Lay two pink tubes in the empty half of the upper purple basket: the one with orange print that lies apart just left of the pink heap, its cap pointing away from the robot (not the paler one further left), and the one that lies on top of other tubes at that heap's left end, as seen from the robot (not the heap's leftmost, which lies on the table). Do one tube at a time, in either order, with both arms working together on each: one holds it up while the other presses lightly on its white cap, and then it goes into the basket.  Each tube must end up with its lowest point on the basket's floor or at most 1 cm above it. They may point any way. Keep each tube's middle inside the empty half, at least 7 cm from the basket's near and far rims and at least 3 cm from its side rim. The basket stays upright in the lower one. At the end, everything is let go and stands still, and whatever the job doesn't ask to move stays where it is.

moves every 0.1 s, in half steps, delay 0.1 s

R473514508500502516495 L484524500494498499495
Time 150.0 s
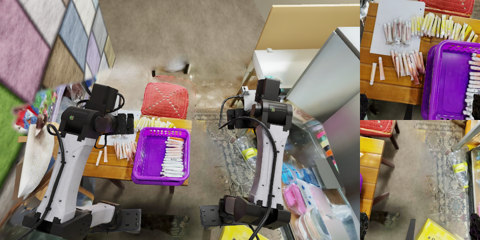C558 R554661346498589546600498507094 L439660340498588547600498507094

R447526517499504531495 L467548502485496498495
R446526516500504532492 L470546501485496498492
R436520521505506537492 L468550505486498497492
R431516526506508542492 L468556508484500496492
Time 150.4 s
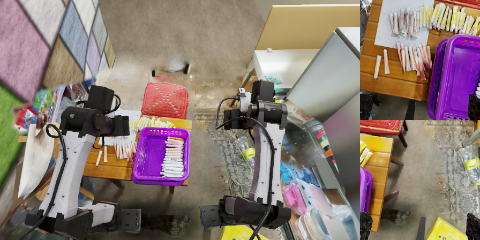C558 R549665347491590543600508505086 L434666340496591540599500511085

R432514524507506541492 L464560507484500496492
R427510524508508543492 L463564509482500495492
R425508525509508546492 L463566509482500495492
R428502522511506543492 L466562508482500495492
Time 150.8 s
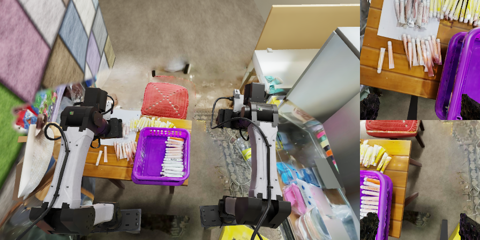C558 R541672350477588542597525501074 L427675340495595531599500515073

R426500523511508545492 L464566507481500494492
R423498524513508546492 L461568508481500494492
R428494522512506544492 L465562506482500495492
R426494525513506546492 L463566505481500494492
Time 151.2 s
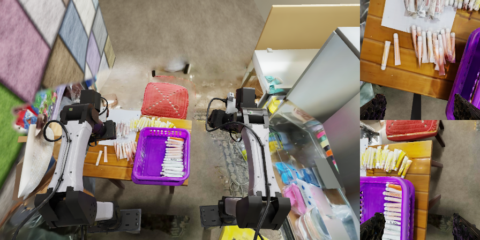C558 R531678353463583543591542496062 L420686341496598520598501518061

R424492529514508549492 L461570504481500494492
R427492524511506545492 L464564503483500493492
R426490525513506546492 L465572501481500494492
R424486529514506549492 L467574502481500494492
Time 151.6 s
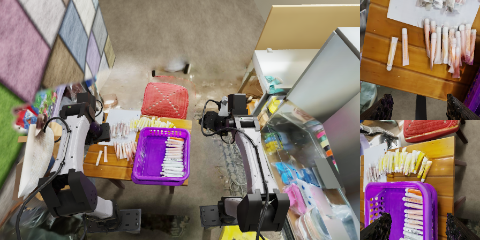C558 R522683355451575544581558492051 L413696342497599510598501521049

R429486525514506544492 L470570500481500494492
R427482528515506547492 L472576496485500494492
R423480531516506550492 L475580495489500496492
R432476528516506545492 L481572494493500496492
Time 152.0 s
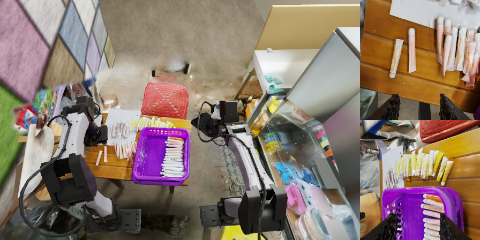C558 R513689358440565546569572488039 L408708343498600502598501522036

R426478530516506550492 L483574497495502497492
R419480535516506554492 L487574499498502499493
R433482529513504546492 L489556499
R434484532511504545492 L490548497
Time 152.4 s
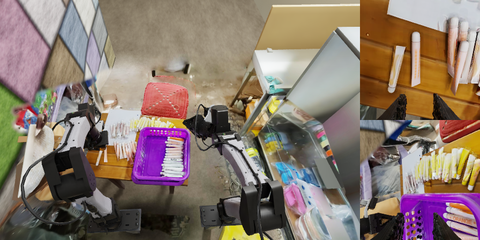C558 R503693360431552550552584486028 L406719342499600500598501522026

R438478534514506544492 L491536500
R435482530514504544492 L491536495
R453480522513502535492 L494528490
R464470524515504531492 L495520488495500497500
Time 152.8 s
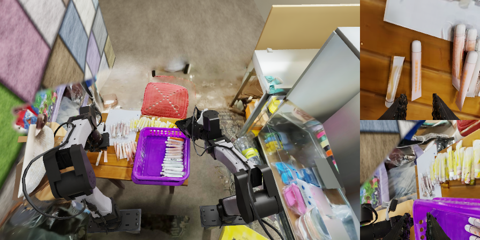C558 R494698363424540552537592483016 L406724344498600502598501522025

R470466522517504528494 L495512488495500497500
R467476518514504524495 L496510486493500496500
R472486514509504521495 L499510486493500496500
R477484512510504519495 L500510484493500496500
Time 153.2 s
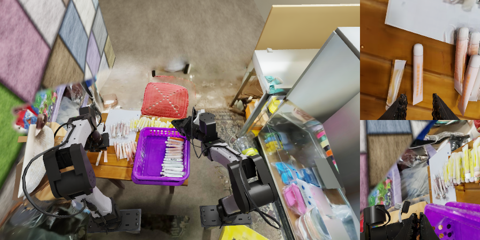C558 R489697365421530553526595485003 L405724344498600503598501522025

R482482513511504517500 L502510485493502496500
R482484513509504517500 L502510485493500496500
R481486510509504517500 L502510485493500496500
R484488507508504514506 L502510485493500496500
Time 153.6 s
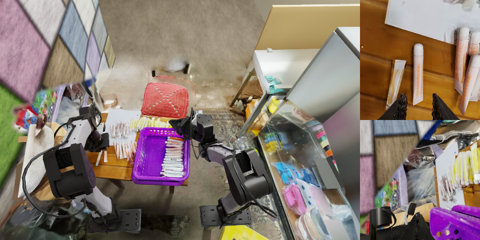C558 R486698366420524555519597485000 L405724344498600503598501522025

R490486506509504509500 L500510484493500496500
R494484506508504507500 L502510485493500496500
R497484505509502505500 L502510485493500496500
R496486503507502504500 L503508486493502496500
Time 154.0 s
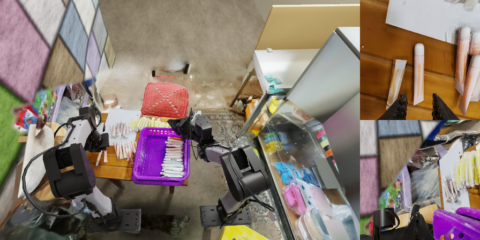C558 R485698367420521556516598486000 L405725344498600503598501522025

R496488503507502504500 L503508486493500496500
R496490503505502503500 L503508486493500496500
R496490503505502503500 L503508486493500496500
R497490501505500503500 L503508486493500496500
R497490501505500503500 L502508488493500496500
R497490501505500503500 L502506488495500497500
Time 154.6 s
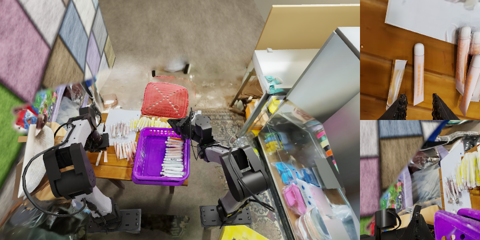C558 R485698367420521556516598486000 L405725344498600502598501522025

R497490501505500503500 L502504488
R497490501505500503500 L504502489
R497492501 L503500490
R497496501 L502500492
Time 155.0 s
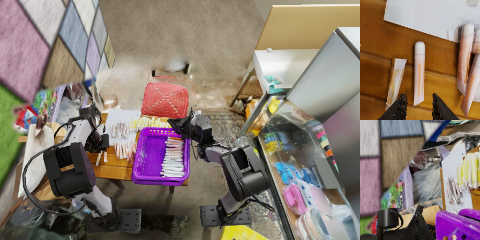C558 R485697367420519556515598487000 L405726343499600501598501522025

L502498492
L502498492
R498504499 L502498492
R498504499 L502498492
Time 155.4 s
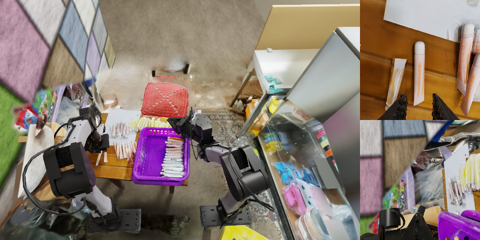C558 R485696367420518557514598489000 L405726343499600501598501522025

R498504499 L502498492
L502498492
L504498493
L504498493
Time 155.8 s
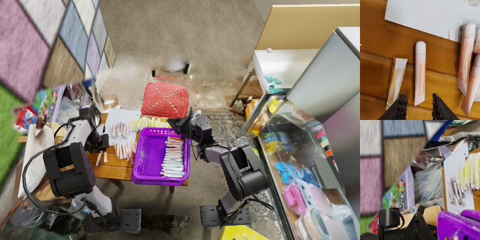C558 R484697367419518556514598489000 L405726343499600501598501522025

L504498493
L505514498
L506526501497498496500
L506536506
L502534513
L500530516
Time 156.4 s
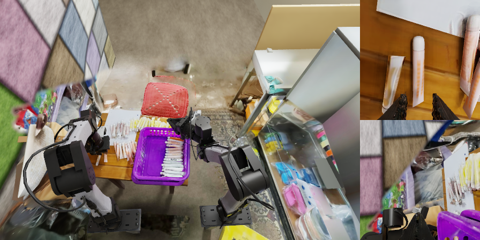C558 R484697367420518556514598489000 L405729341500600497598500522025

L499522518506496501500
L500522516506496501500
L500524516506496501500
L500524516
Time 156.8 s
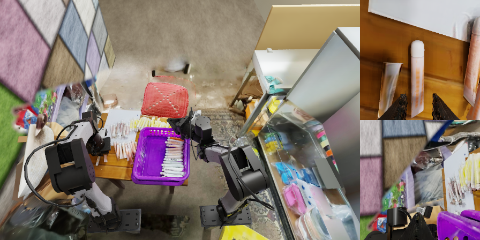C558 R484697367420518557514598489000 L405732341501600498598500522025

L500520516
L497514514503498502500
L495510513
L495508513
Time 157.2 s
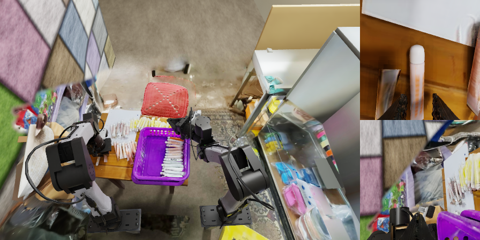C558 R484697367420518557514598489000 L405735342501600498598500522025

L495506513
L496504511
L495504513
L495504513
L495504513
L495504513
L495504513
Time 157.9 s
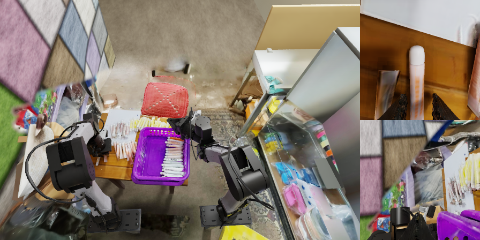C558 R484697367420518557514598489000 L405735342501600498598500522025

L496502511
L497500510
L498498508
L499498506
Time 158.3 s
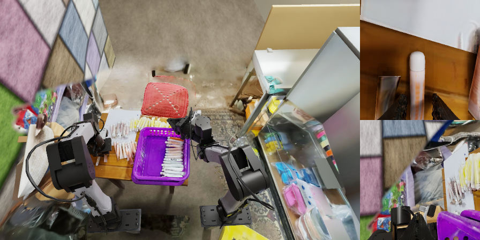C558 R484697367420518557514598489000 L405736342500600498598500522025

L499498506
L498498503
L498498503
L498498503
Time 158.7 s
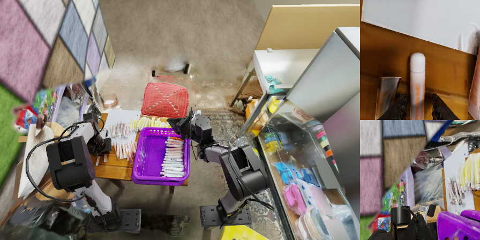C558 R484697367420518557514598489000 L405736343500600499597500522025

L498498503
L498498503
L498498503
L498498503
L498498503
L498498503
L498498503502500501495
L498498503502500501495
L498498503502502501492
L499498502502502501492
L499498502502500501492
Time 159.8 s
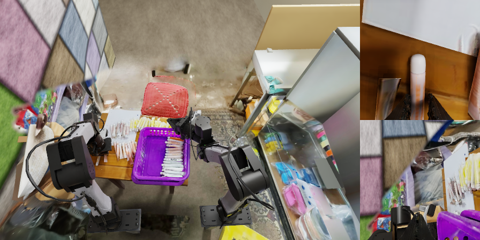C558 R484697367420518557514598489000 L405736343500600499597500523016

L499498502502500501494
L500498500500502500495
L500498500499502502495
L500498500499500502495
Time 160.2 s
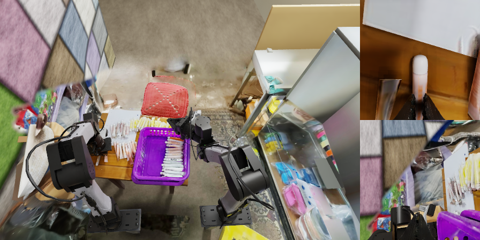C558 R484697367420518557514598489000 L405736343500600499597500523009

L500498500500500500495
L500498500500502500506
hold
hold
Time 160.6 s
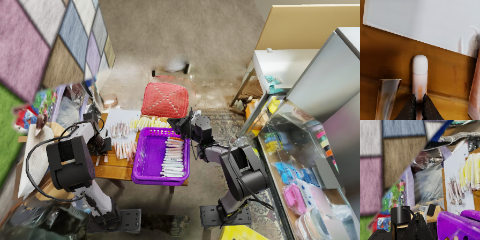C558 R484697367420518557514598489000 L405736343500600499597500523008

hold
L500468500
L500438500
L502434497
L505418487498510499500
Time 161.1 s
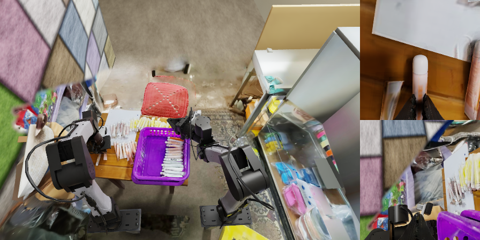C558 R484697367420518557514598489000 L404733346500600501597500523008

L509406475498518499500
L509400475498522499500
L511394476501528498500
L513394473499532497500
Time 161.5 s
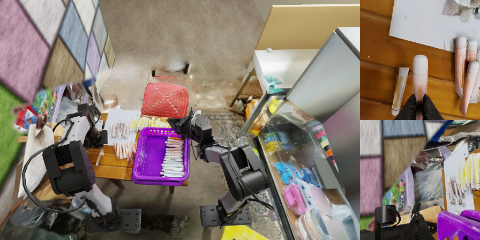C558 R484697367420518557514598489000 L404721347499600504598501517008

L515402469497532496500
L528402465498536495500
L544402462499542493500
L545422463499536493500
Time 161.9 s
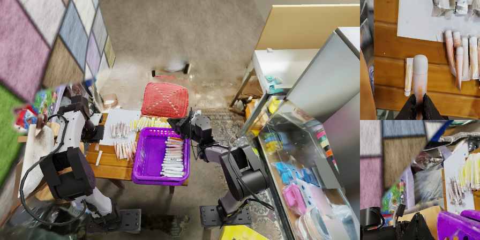C558 R484697367420518557514598489000 L404708348498600506600502504008

R483500489500496500500 L566436463500540491500
R469500478500490500500 L588448464500544491500
R466500474500490500500 L585456467502540492500
R466500474500490500500 L591462468504536493500
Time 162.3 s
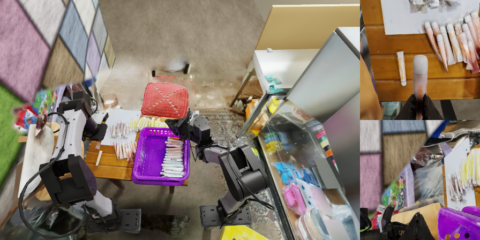C558 R482697365418518554515598489000 L411700346500600507599501486008

R467498473500490500500 L592472466504534493500
R469498474500490500500 L595482466501534494500
R467498473500490500500 L600492460499534493500
R468498471500490500500 L597496458499532493500
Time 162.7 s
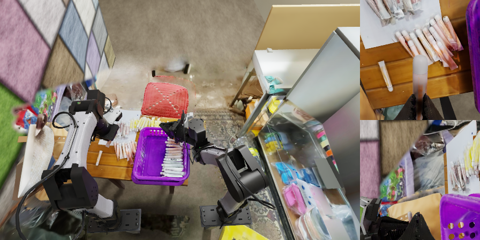C558 R476697361414518548515598490000 L424696346502599511595501469008

R470498472500490500500 L591494459501530494500
R468498471500488500500 L592488466504528493500
R471498470500490500500 L592484474508524493500
R471498470500490500500 L590484474509522491500
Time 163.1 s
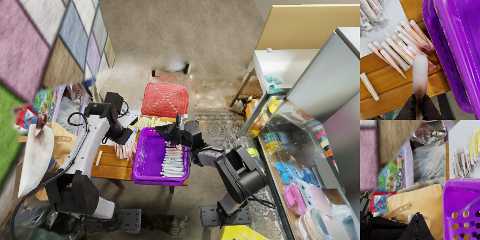C558 R470697356412518543516598491000 L439696343504599511588501453008

R479498479500492500500 L564486479507514492500
R491498491 L552490481507512492500
L548492483507512492500
L553492483508514493500
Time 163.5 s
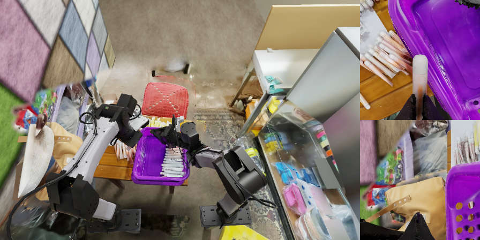C558 R467697353410518539516598492000 L449695341506599512583501445008

L550492484507514492500
L540492486506510494500
L532492488506508494500
L529492489506508494500
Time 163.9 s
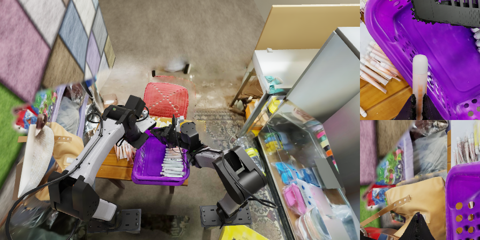C558 R467697353410518539516598492000 L455695340508599512579501439008

L528492490506508494500
R503498502 L519498490503506495500
R504498505 L511502488500506496500
R504498505 L509504489
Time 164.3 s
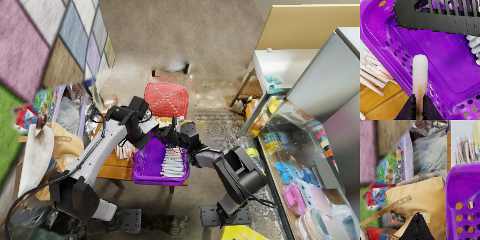C558 R467697353410518539516598492000 L457695340508599512578501437008

L509504489
L509504489
L509504489
L509504489
L508500490
L508496493503504495500
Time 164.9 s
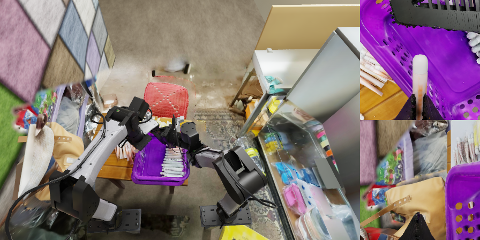C558 R467697353410518540516598491000 L457696339508599511578501437008

L508496493503504495500
L507496492
L507496492
L507496492
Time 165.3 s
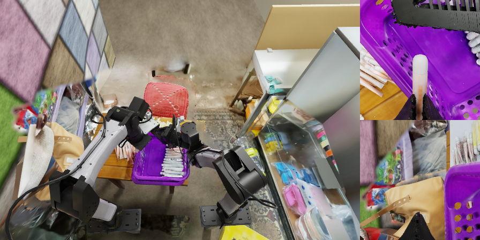C558 R467697353410519539517598491000 L458696339509599512578501437008

L507496492
L507496492
L507494492
R499496502 L505492496
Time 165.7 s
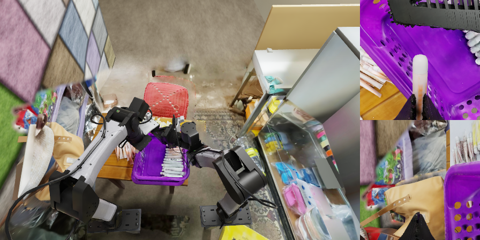C558 R467697353410519539517598491000 L458696339509599511577500437008

L504494497
L504498497
hold
hold
R499496502
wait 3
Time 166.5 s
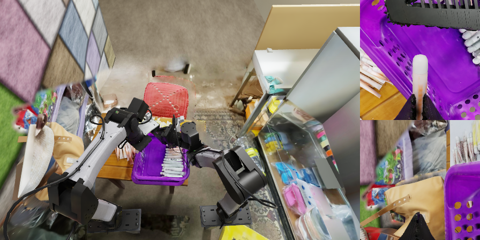C558 R467697353410519539517598491000 L458695338511599512577500436008

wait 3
R487500486500498500500
R475498475500492500500
R472500468500492500500 L501500503
R470500467500490500500 L503500504
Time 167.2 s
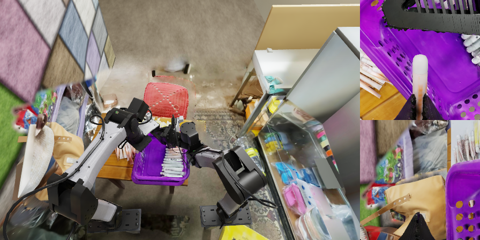C558 R466697352409519538517598492000 L458695338511599513577500436008

R476500473500492500500 L505500507
R482500479 L509500509
R485500482 L508500511
R484500480500494500500 L510500515
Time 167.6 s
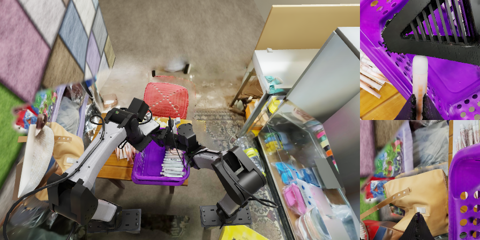C558 R464697349408519535517598492000 L459695338511599513576500436008

R484500480500494500500 L510500515
R484500480500494500500 L510500515
R484500480500494500500 L510500515
R484500480500494500500 L510500515
R483498477502492501500 L510500515
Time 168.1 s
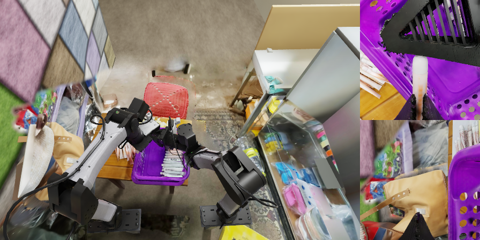C558 R464697350409519536517598492000 L459695338510599512576500435008

R481496476502492501500 L509498512
R482496474501490503500 L509498512
R482496474501490503500 L509496512
R504494497501498503500 L505496507
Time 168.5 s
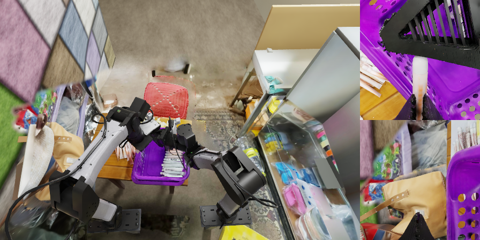C558 R464697350409520537518598492000 L459696339509599511576500435008

R525494521501506503500 L499496502
R526494523501506503500 L498498499
R544496540501514503500 L508510498501484498500
R556496552501518503500 L512524491495470502500
R547496542502516501500 L509526489494470503500
R553496545502518501500 L502540488488462505500
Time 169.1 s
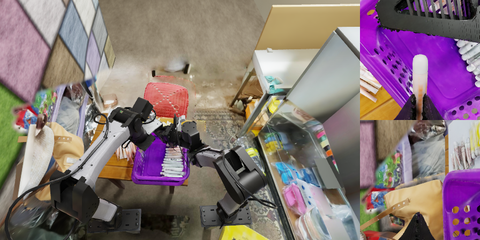C558 R470697356412519542517598491000 L462696339511599513579499438008

R556496547502520501500 L501550489486454508500
R548496538502516501500 L496546491487460511500
R558496544502520501500 L501552489487456511500
R563496544502520501500 L503558490487452511500
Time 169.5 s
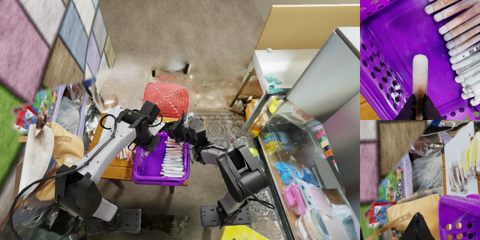C558 R477697362416519550516598489000 L466700338511599509587495451008

R553496536502518501500 L496552491489460512500
R535496524502512501500 L496556491488456514500
R514496508 L495556493490450515500
R505496503 L497562494490444517500
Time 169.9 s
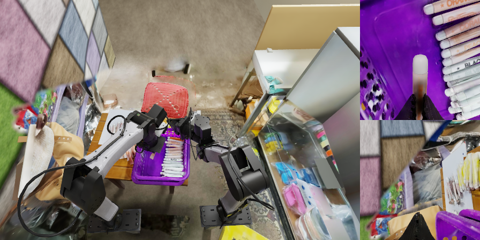C558 R484697367420519556515598488000 L470706337509599506594494467008

R503496502 L492564493488440521500
R502496501 L482548495492452518500
R503496502 L475542495496464516500
R503496502 L472538496498476515500
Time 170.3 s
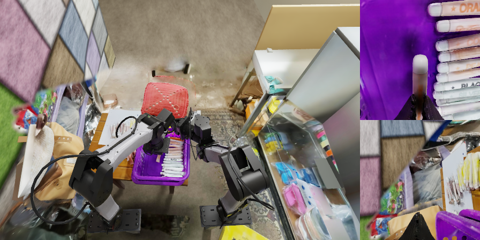C558 R484697367420519556515598488000 L473713336505600502599496488008

R503496502 L472540493497482514500
R503496502 L472540493497486514500
R503496502 L472538493497488514500
R503496502 L473538492497490514500
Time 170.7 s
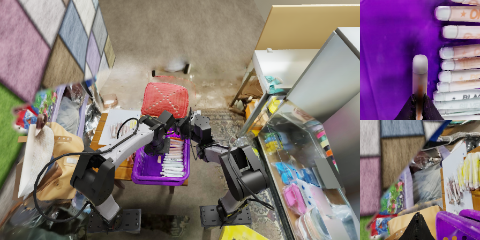C558 R484697367420519556515598488000 L473716336504600502600496495008

R503496499 L473538492497490514500
R503496499 L471534491497492514500
R503496499 L471528491495494513500
R503496499 L469522490494496510500
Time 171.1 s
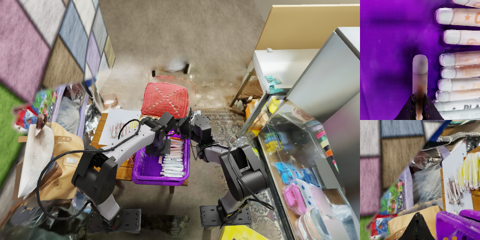C558 R484697367420519556515598488000 L474719337505600502600495497008

R503496499 L469520490494496510500
R503496499 L469520490493496512500
L470520488493496512500
L468520487493496512500
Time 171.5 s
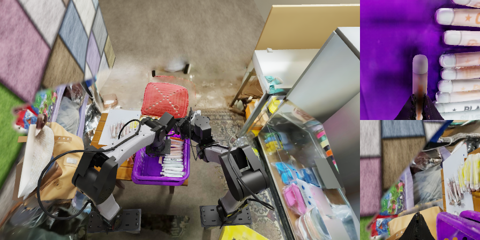C558 R484697367420519557515598488000 L474719337505600502600495497008

L469518490494496510500
L469518490494496510500
L469518490494496510500
L470518488494496510500
L468518487494496510500
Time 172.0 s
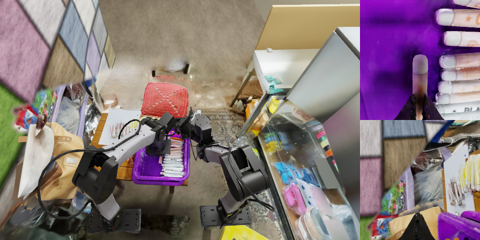C558 R484696367420518557515598489000 L474720337505600502600496497008

R501506498 L472514489494498510500
R501504498 L474512493495498509500
L474510493495498509500
L476510494495498509500
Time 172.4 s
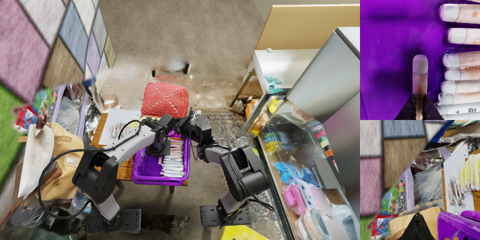C558 R484696367420518557515598489000 L474720336504600501600496497008

L476510494495498509500
L476510494495498509500
L476510494495498509500
L476510494495498509500
L476508494497498510500
L477508492497498510500
L482506492496498507500
L486504492497498505500
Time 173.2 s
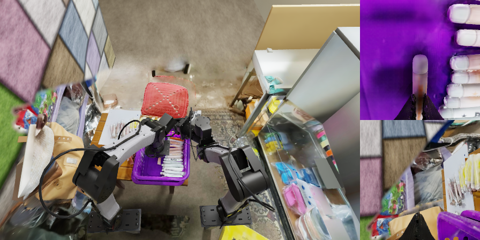C558 R484696367420519557515598489000 L472721336502600501600498498008

L486502492497500505500
L486502492497500505500
L488502493497500505500
L488502493497500505500
L488502493497500505500
L486502492497500505500
L488502493497500505500
L488502493
L489502491
L489502491
L489502491497498505517
L489502491497498505517
L489502491497498505510
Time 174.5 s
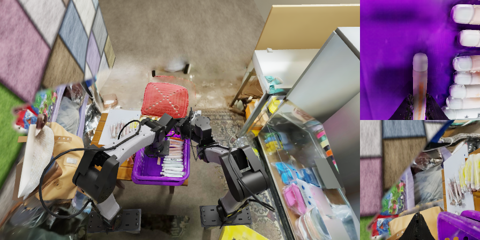C558 R484696367420519557515598489000 L472721336502600501600498498019

L490502492
L490502492
L491502491
L491468491
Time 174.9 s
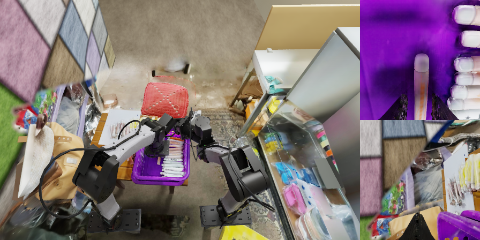C558 R484696367420519557515598489000 L472721336501600501600499498024

L491434491
L494392494497496501500
L497358501501492498500
L462366499500486500500
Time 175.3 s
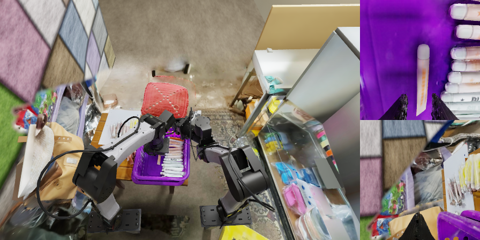C558 R484696367420519557515598489000 L472714337500600500600500498024

L423382494497480501500
L397422491495480502500
L396446493497486501500
L412462494
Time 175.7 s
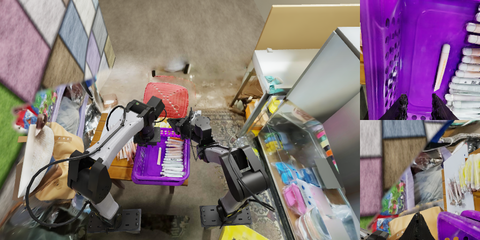C558 R484696367420519557515598489000 L461701340499600499600501510024

L419472498503498499500
L416478499504500497500
L416484499503500499500
L415486501503500499500
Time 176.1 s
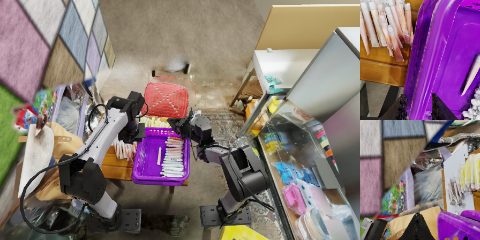C558 R484696367420519557515598489000 L446699342499600498599501516024

L418486503504500497500
L420486504504500497500
L425504504505500498500
L433520506505500498500
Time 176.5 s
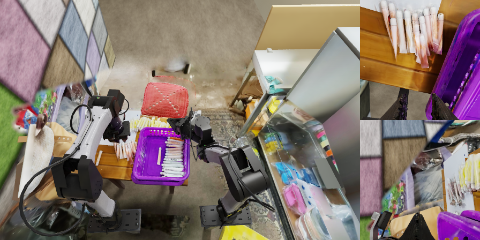C558 R484696367420519557515598489000 L431700343500600498598501521024

L440532510505500498500
L457548520509502500500
L472562526512504500500
L485570524509506500500
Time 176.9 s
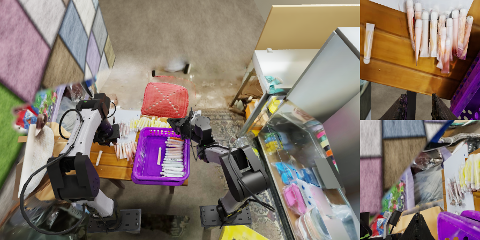C558 R484696367420519557515598489000 L422706341500600495597501523024

L489554528512506500500
L491542532513504501500
L495534529513502501500
L497532526512502500500
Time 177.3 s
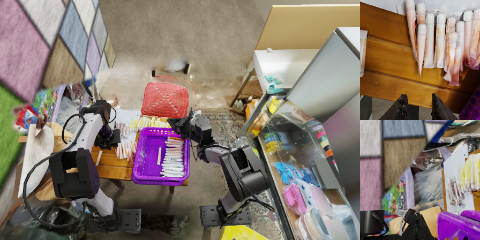C558 R484696367420519557515598489000 L420715342501600495598501522024

L497530521511502501500
L497524521509500500500
L497520519509500500500
L497518519509500500500
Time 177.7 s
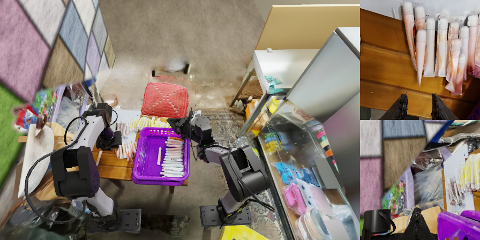C558 R484696367420519557515598489000 L420720343500600496598500521024

L497520517509500500500
L497520517507500499500
L497514517506500501500
L497508517506500501500
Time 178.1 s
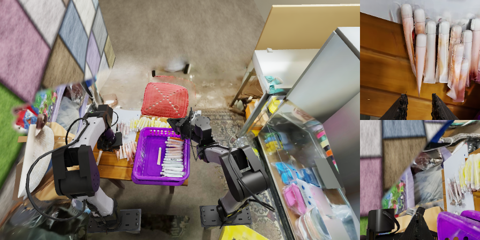C558 R484696367420519557515598489000 L420723343501600497598500521024

L498502515506500501500
L498502512506500501500
L498500512506500501500
L498502512506500501500
L498500512506500501500
L499500511506500501500
L499500511
L499500511506500501500
L498500512507500499500
L499500511507500499500
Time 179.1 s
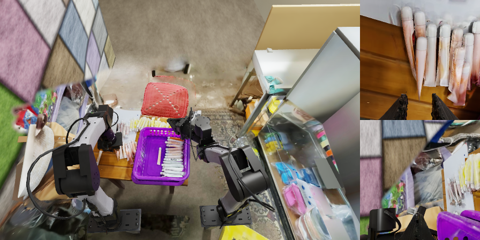C558 R484697367420519557515598489000 L420723343500600497598500521024

L499500511506500501500
L499498513506500501500
L499498513507500499500
L499498513507500499500
L500514516507502499500
L500528521510504499500
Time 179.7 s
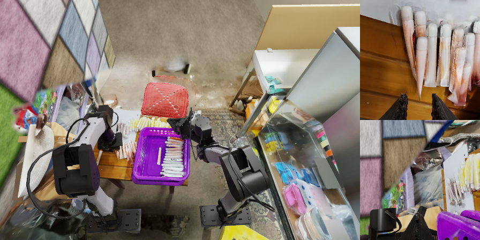C558 R484697367420519557515598489000 L420724343500600497598500521024

L500538521510506499500
L500530521510504499500
L501522523510504499500
L500518525510502499500
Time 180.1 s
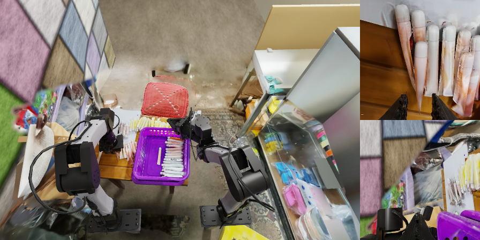C558 R484697367420519557515598489000 L420729343500600497598500520024

L500520521510502499500
L500522516508500498500
L501520514508500498500
L499512518508500498500
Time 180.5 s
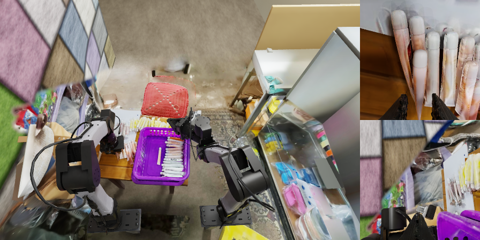C558 R484697367420519557515598489000 L420732344500600498598500519024

L499508513505500498500
L498502508504500500500
L499502506
L499500506
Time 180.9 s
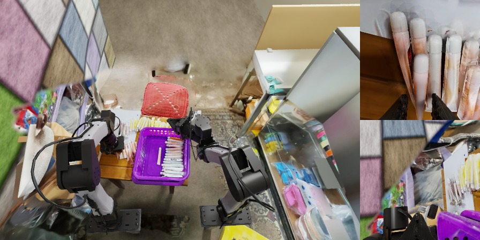C558 R484697367420519557515598489000 L420733344500600498598500519024

L500500509
L500500509
L500500509
L499500511
L499498511
L499498511
L499498511
L499498511
L499498511
L499498511
L499498511
L500498509
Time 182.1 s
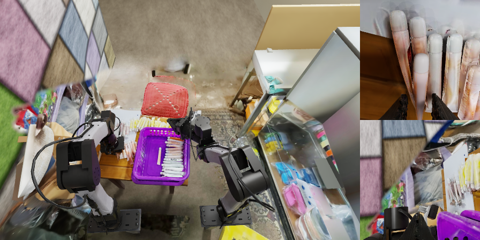C558 R484697367420519557515598489000 L420733344500600498598500519024

L500498504
L500498504
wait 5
L501498503500500500495
L499498502500500500495
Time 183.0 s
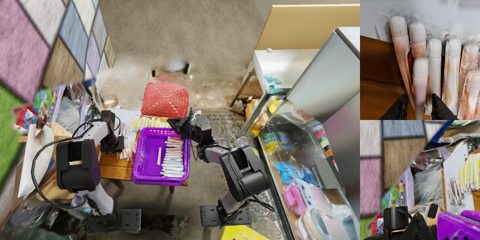C558 R484697367420519557515598489000 L420733345500600499598500519023

L499498502500500500492
L500498500500500500492
L502498501500500500492
L500498500500500500494
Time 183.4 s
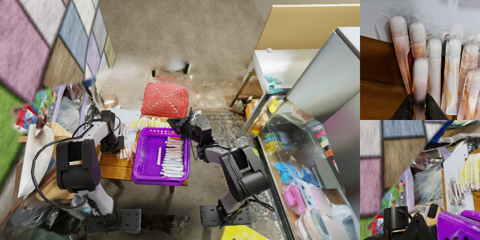C558 R484697367420519557515598489000 L420733345500600499598500519012

L499498502500500500495
L500498500500500500495
L502498501500500500495
L502498501500500500495
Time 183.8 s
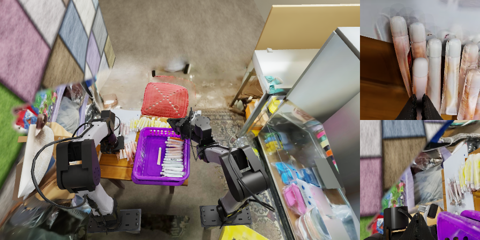C558 R484697367420519557515598489000 L420733345500600499598500519007

L500498500500500500506
hold
hold
hold
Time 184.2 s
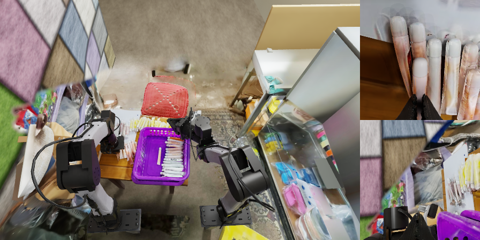C558 R484697367420519557515598489000 L420733345500600499598500519007

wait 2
L500468500
L502438501
L502432501
L501408503503510499500
L501398494504520497500
L502400488503524499500
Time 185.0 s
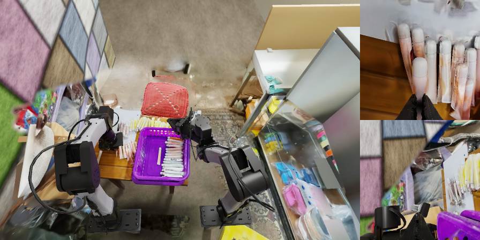C558 R484697367420519557515598489000 L419726347500600501598500517007

L506396485502530497500
L508396482502534497500
L508406482500532496500
R482502488500492500500 L522408478502538497500
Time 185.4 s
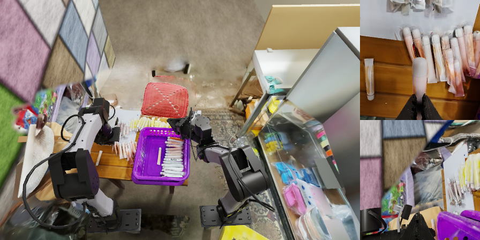C558 R484697367420519557515598489000 L419712348499600505600501504007

R462500474500486500500 L535410474503544495500
R446500461500482500500 L562418470504550493500
R440500455500480500500 L583426470507554492500
R447500459500482500500 L604446469506554490500
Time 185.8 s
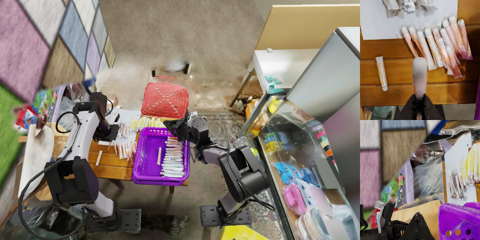C558 R479697363417519552515598489000 L422702347499600507599502485007

R454502463500484500500 L609460469506550490500
R465500472500488500500 L593470472506540490500
R462500465500486500500 L586474472504534489500
R458500461500484500500 L580476471505528487500
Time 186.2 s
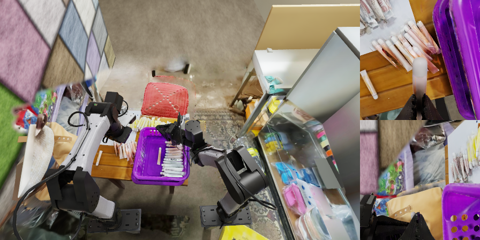C558 R472697357413519545516598491000 L437697345502599511592502461007

R466500470500488500500 L584478471506530485500
R482500483500492500500 L587478471507530483500
R497500498 L585482474507530483500
L576484478508526486500
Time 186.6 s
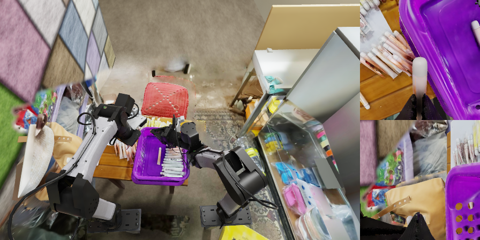C558 R467697353410519540517598492000 L448695342507599513585501448007

L567488482507524488500
R500500500 L558488486506520490500
R499500502 L552486492509516489500
R500502500 L547486494509514489500
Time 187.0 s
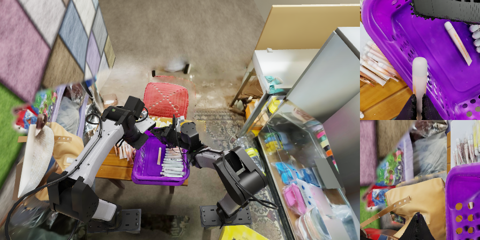C558 R467697353410519540517598492000 L455695340509599512579500439007

L541486496506512490500
L528490495504508493500
L516494495503504495500
L509498496501502498500
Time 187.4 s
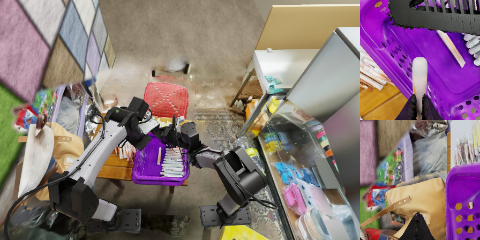C558 R467697353410519540517598492000 L458695339510599513577500436007

L506500497
L506498497
L506498497
L506498497
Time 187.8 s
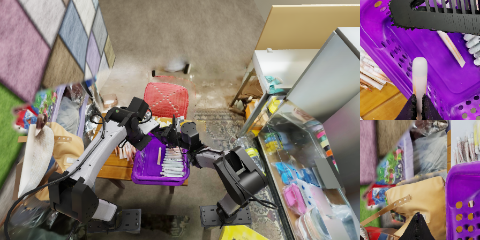C558 R467696353410518539517598492000 L458695339510599512577500436007

L509498496
L509498496
L509498496
L506498497
L508498498
L508498498
L509498496
L508498498
L508498498
L508496498
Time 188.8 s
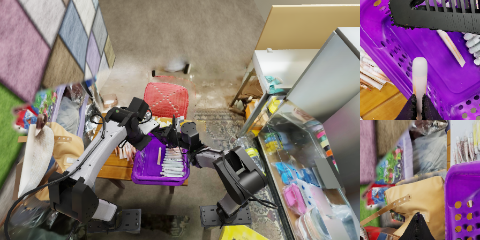C558 R467697353410519539517598492000 L458696339510599512577500436007

R499496502 L508496498
R499496502 L508496498
L509496496
L509496496
L508496498
R488500489500498500500 L507496499
R476500477500494500500 L507496499
R473500471500492500500 L509496500
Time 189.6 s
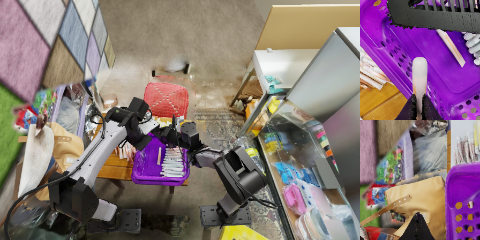C558 R467697353410519539517598492000 L458696339510599512577500436007

R471500470500492500500 L509496500
R479500477500494500500 L511496504
R483500481500496500500 L514496508
R485500485 L516496509
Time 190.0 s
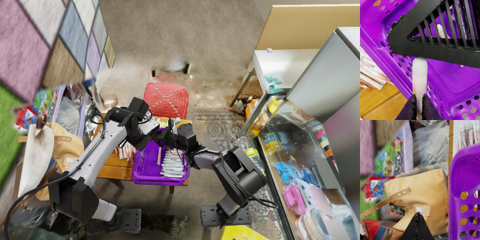C558 R464697349408519535517598493000 L458696339510599512577500436007

R485500482500496500500 L517496511
R485500482 L519496511
R486500483 L519496511
R485498482499494502500 L519494511
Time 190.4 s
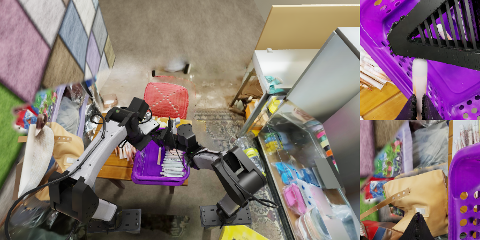C558 R464697349408519535517598493000 L458696339509599512577500436007

R486498481499494502500 L519494511
R486498481499494502500 L519494511
R486498481499494502500 L519494511
R486498481499494502500 L519494511
R486498481499494502500 L521494512
R507498504499500502500 L515492506
R530496528501508503500 L509492500503502495500
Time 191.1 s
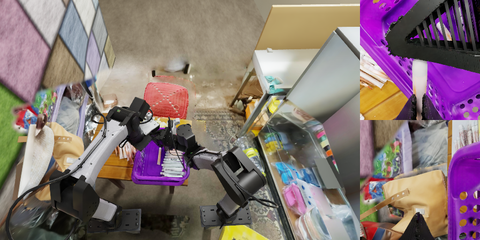C558 R463697349409519536518598492000 L458696339508599511577501436007

R531496531501510503500 L509492500504500493500
R549496548501516503500 L513504498500486496500
R565496564501522503500 L516518493497472496500
R559496555501520503500 L514518492497472498500
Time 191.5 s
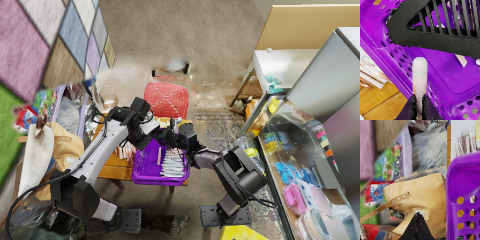C558 R466697352410519539517598492000 L459696339508599512578501437007

R563496556502522501500 L509530489493464501500
R565496556502522501500 L505538491489456503500
R554496546502520501500 L500536491489464503500
R568496554502524501500 L501546489488460505500
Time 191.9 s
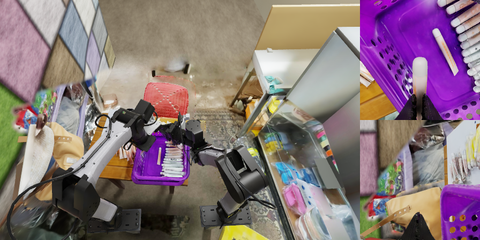C558 R474697359414519547516598490000 L461699338508599510586498449007

R573496554502524501500 L501550489490456506500
R563496547502522501500 L501542489493464505500
R548496533502516501500 L502546492492460507500
R523498517502508501500 L501546494492454507500
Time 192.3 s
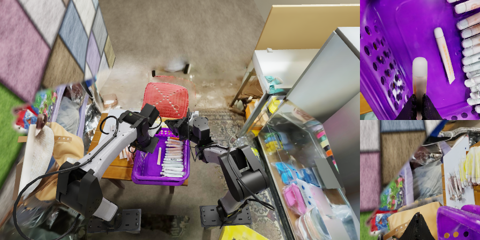C558 R482697366418519555515598489000 L462705337506600506593497464007

R515496510502506501500 L506552494491446509500
R513496510 L506554494489442508500
R513496510 L502552497494452506500
R513496510 L496548495497466505500
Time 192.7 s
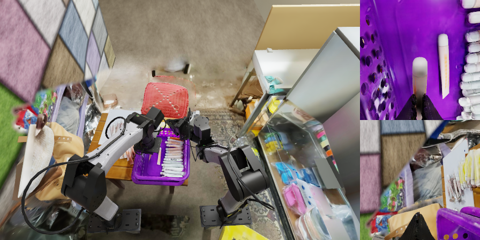C558 R483697366419519555515598488000 L464711336503600502599497486007

R513496510 L493542496497478505500
R513496510 L493536496497486505500
R513496510 L493534496499488506500
R513496510 L492532493499490506500
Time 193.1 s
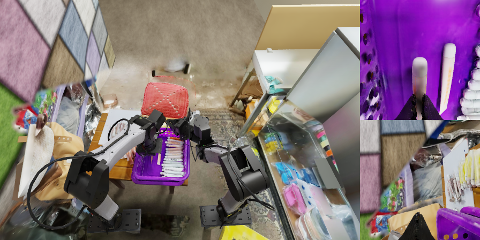C558 R483697366419519555515598488000 L465716336503600502600497496007

R511496509 L490530492497492505500
R510498508 L484524491496496507500
R509498505 L479520488493498508500
R507500504 L479516488493498508500
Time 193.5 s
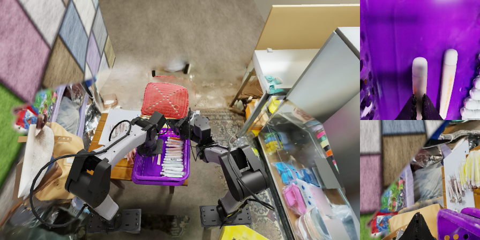C558 R483697366419519556515598489000 L465719336503600502600497498007

R505500503 L479514488493498508500
R505502503 L482514488496498507500
R505502503 L482512488496498507500
R505502503 L482512488496498507500
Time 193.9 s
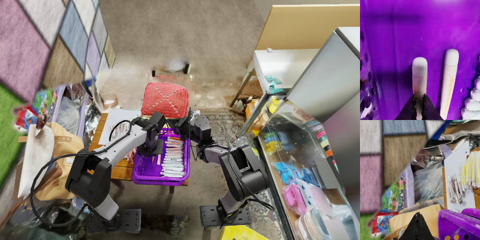C558 R483696367419518556515598489000 L465719336503600501600497498007

R505502503 L483510489496498507500
R505502503 L483510490496498507500
R505502503 L481510489496498507500
R505502503 L481510489496498507500
R503502502 L483510489496498507500
L483510489496498507500
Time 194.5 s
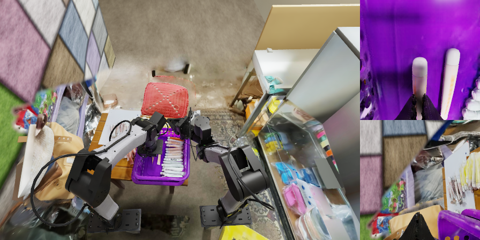C558 R484696367419518556515598489000 L465719336503600501600497498007

L483510490496498507500
L481510489496498507500
L481510489496498507500
L483510490496498507500
L476512485495498509500
L472514480494496510500
L470516476493496512500
L476512485494496510500
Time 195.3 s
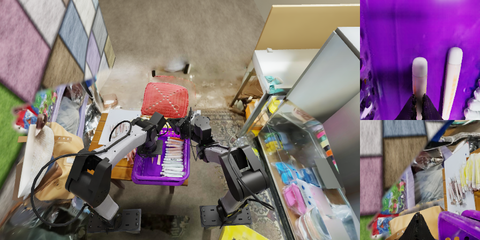C558 R484696367420518557514598489000 L465720336502600501600498498007

L484506491497498505500
L490502497
L490502497
L490502497
L489502496
L489502496
L490502497
L490502497
L490502497
L490500497
L490500497
L490500497
L490500497
L490500497
L490500497
L490500497
L491500495
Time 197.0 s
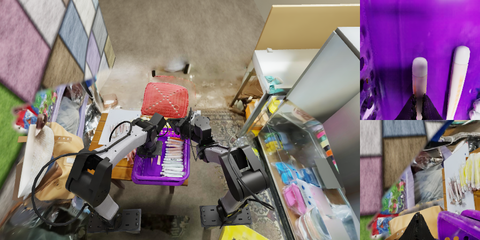C558 R484697367420518557515598489000 L464721335501600500600499498007

L493500496
L494500494
L494500494
L494500494497500501517
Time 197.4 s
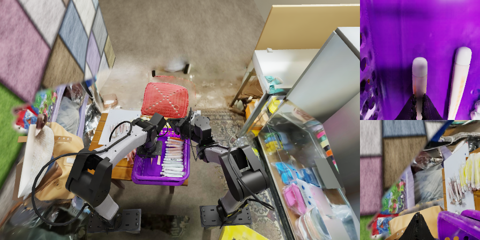C558 R484697367420518557515598489000 L464721335500600500600500498007

L494500494497500501517
L494500494497500501511
L494500494
L494500494
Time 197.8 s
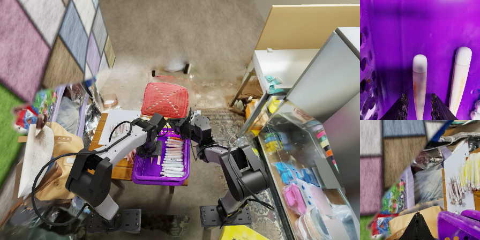C558 R484697367420518557515598489000 L464721335500600500600500498024

L496500495
L497472496
L497444496
L501410498
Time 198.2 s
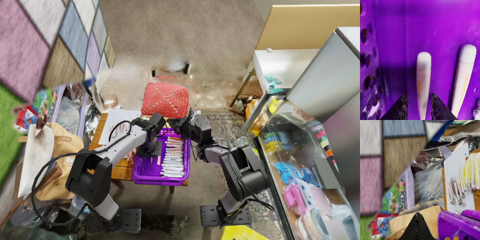C558 R484697367420518557515598489000 L463719335499600499600501498024

L499390497
L497380489
L493376480
L491412475
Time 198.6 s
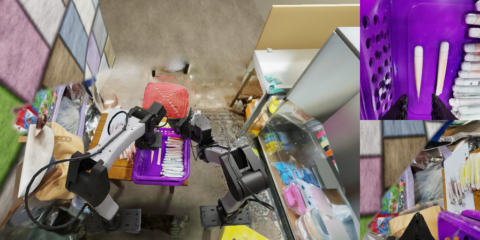C558 R484697367420518557515598489000 L464704338500600501600500499024

L489450474
L490482472
L495486481
L498486487
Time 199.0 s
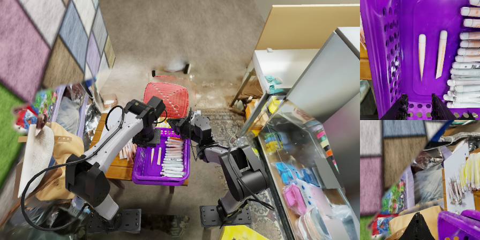C558 R484697367420518557515598489000 L463697336499600499600501499024

L500486491
L502488492
L501486494
L501486494
L501486494
L501486494
L501486494
L501488494
L503488495
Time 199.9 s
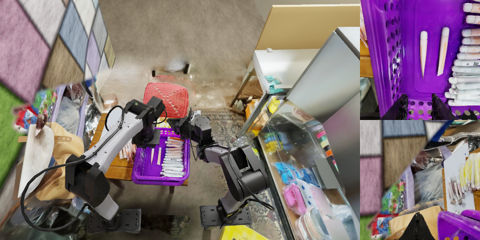C558 R484697367420518557515598489000 L463697336498600498600502499024

L502494497
L504498497
L504498497
L504498497
L504498497
L504498497
L504498497
L504498497
L504498497
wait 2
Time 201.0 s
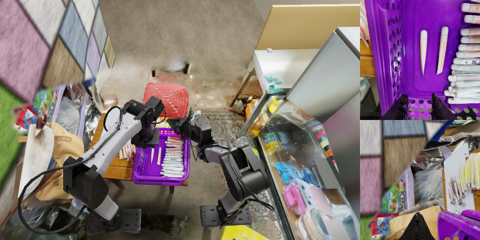C558 R484697367420518557515598489000 L463695335499600499600501499024

hold
hold
hold
hold
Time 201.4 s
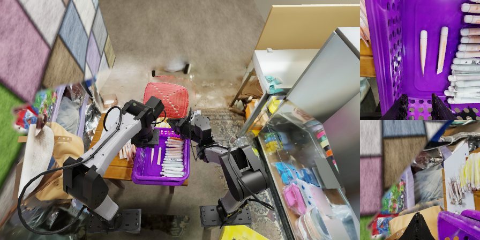C558 R484697367420518557515598489000 L463695335499600499600501499024

hold
hold
hold
hold
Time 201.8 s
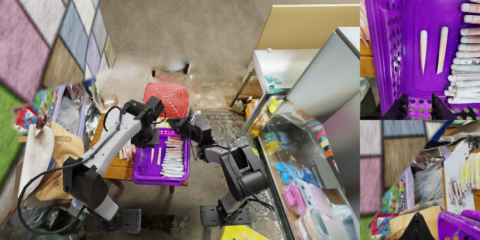C558 R484697367420518557515598489000 L463695335499600499600501499024

hold
hold
hold
hold
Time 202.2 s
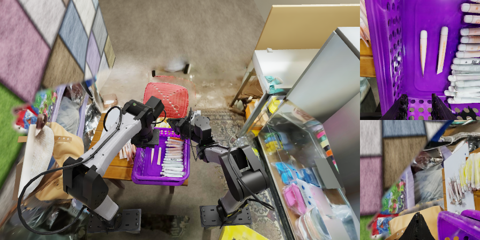C558 R484697367420518557515598489000 L463695335499600499600501499024

done
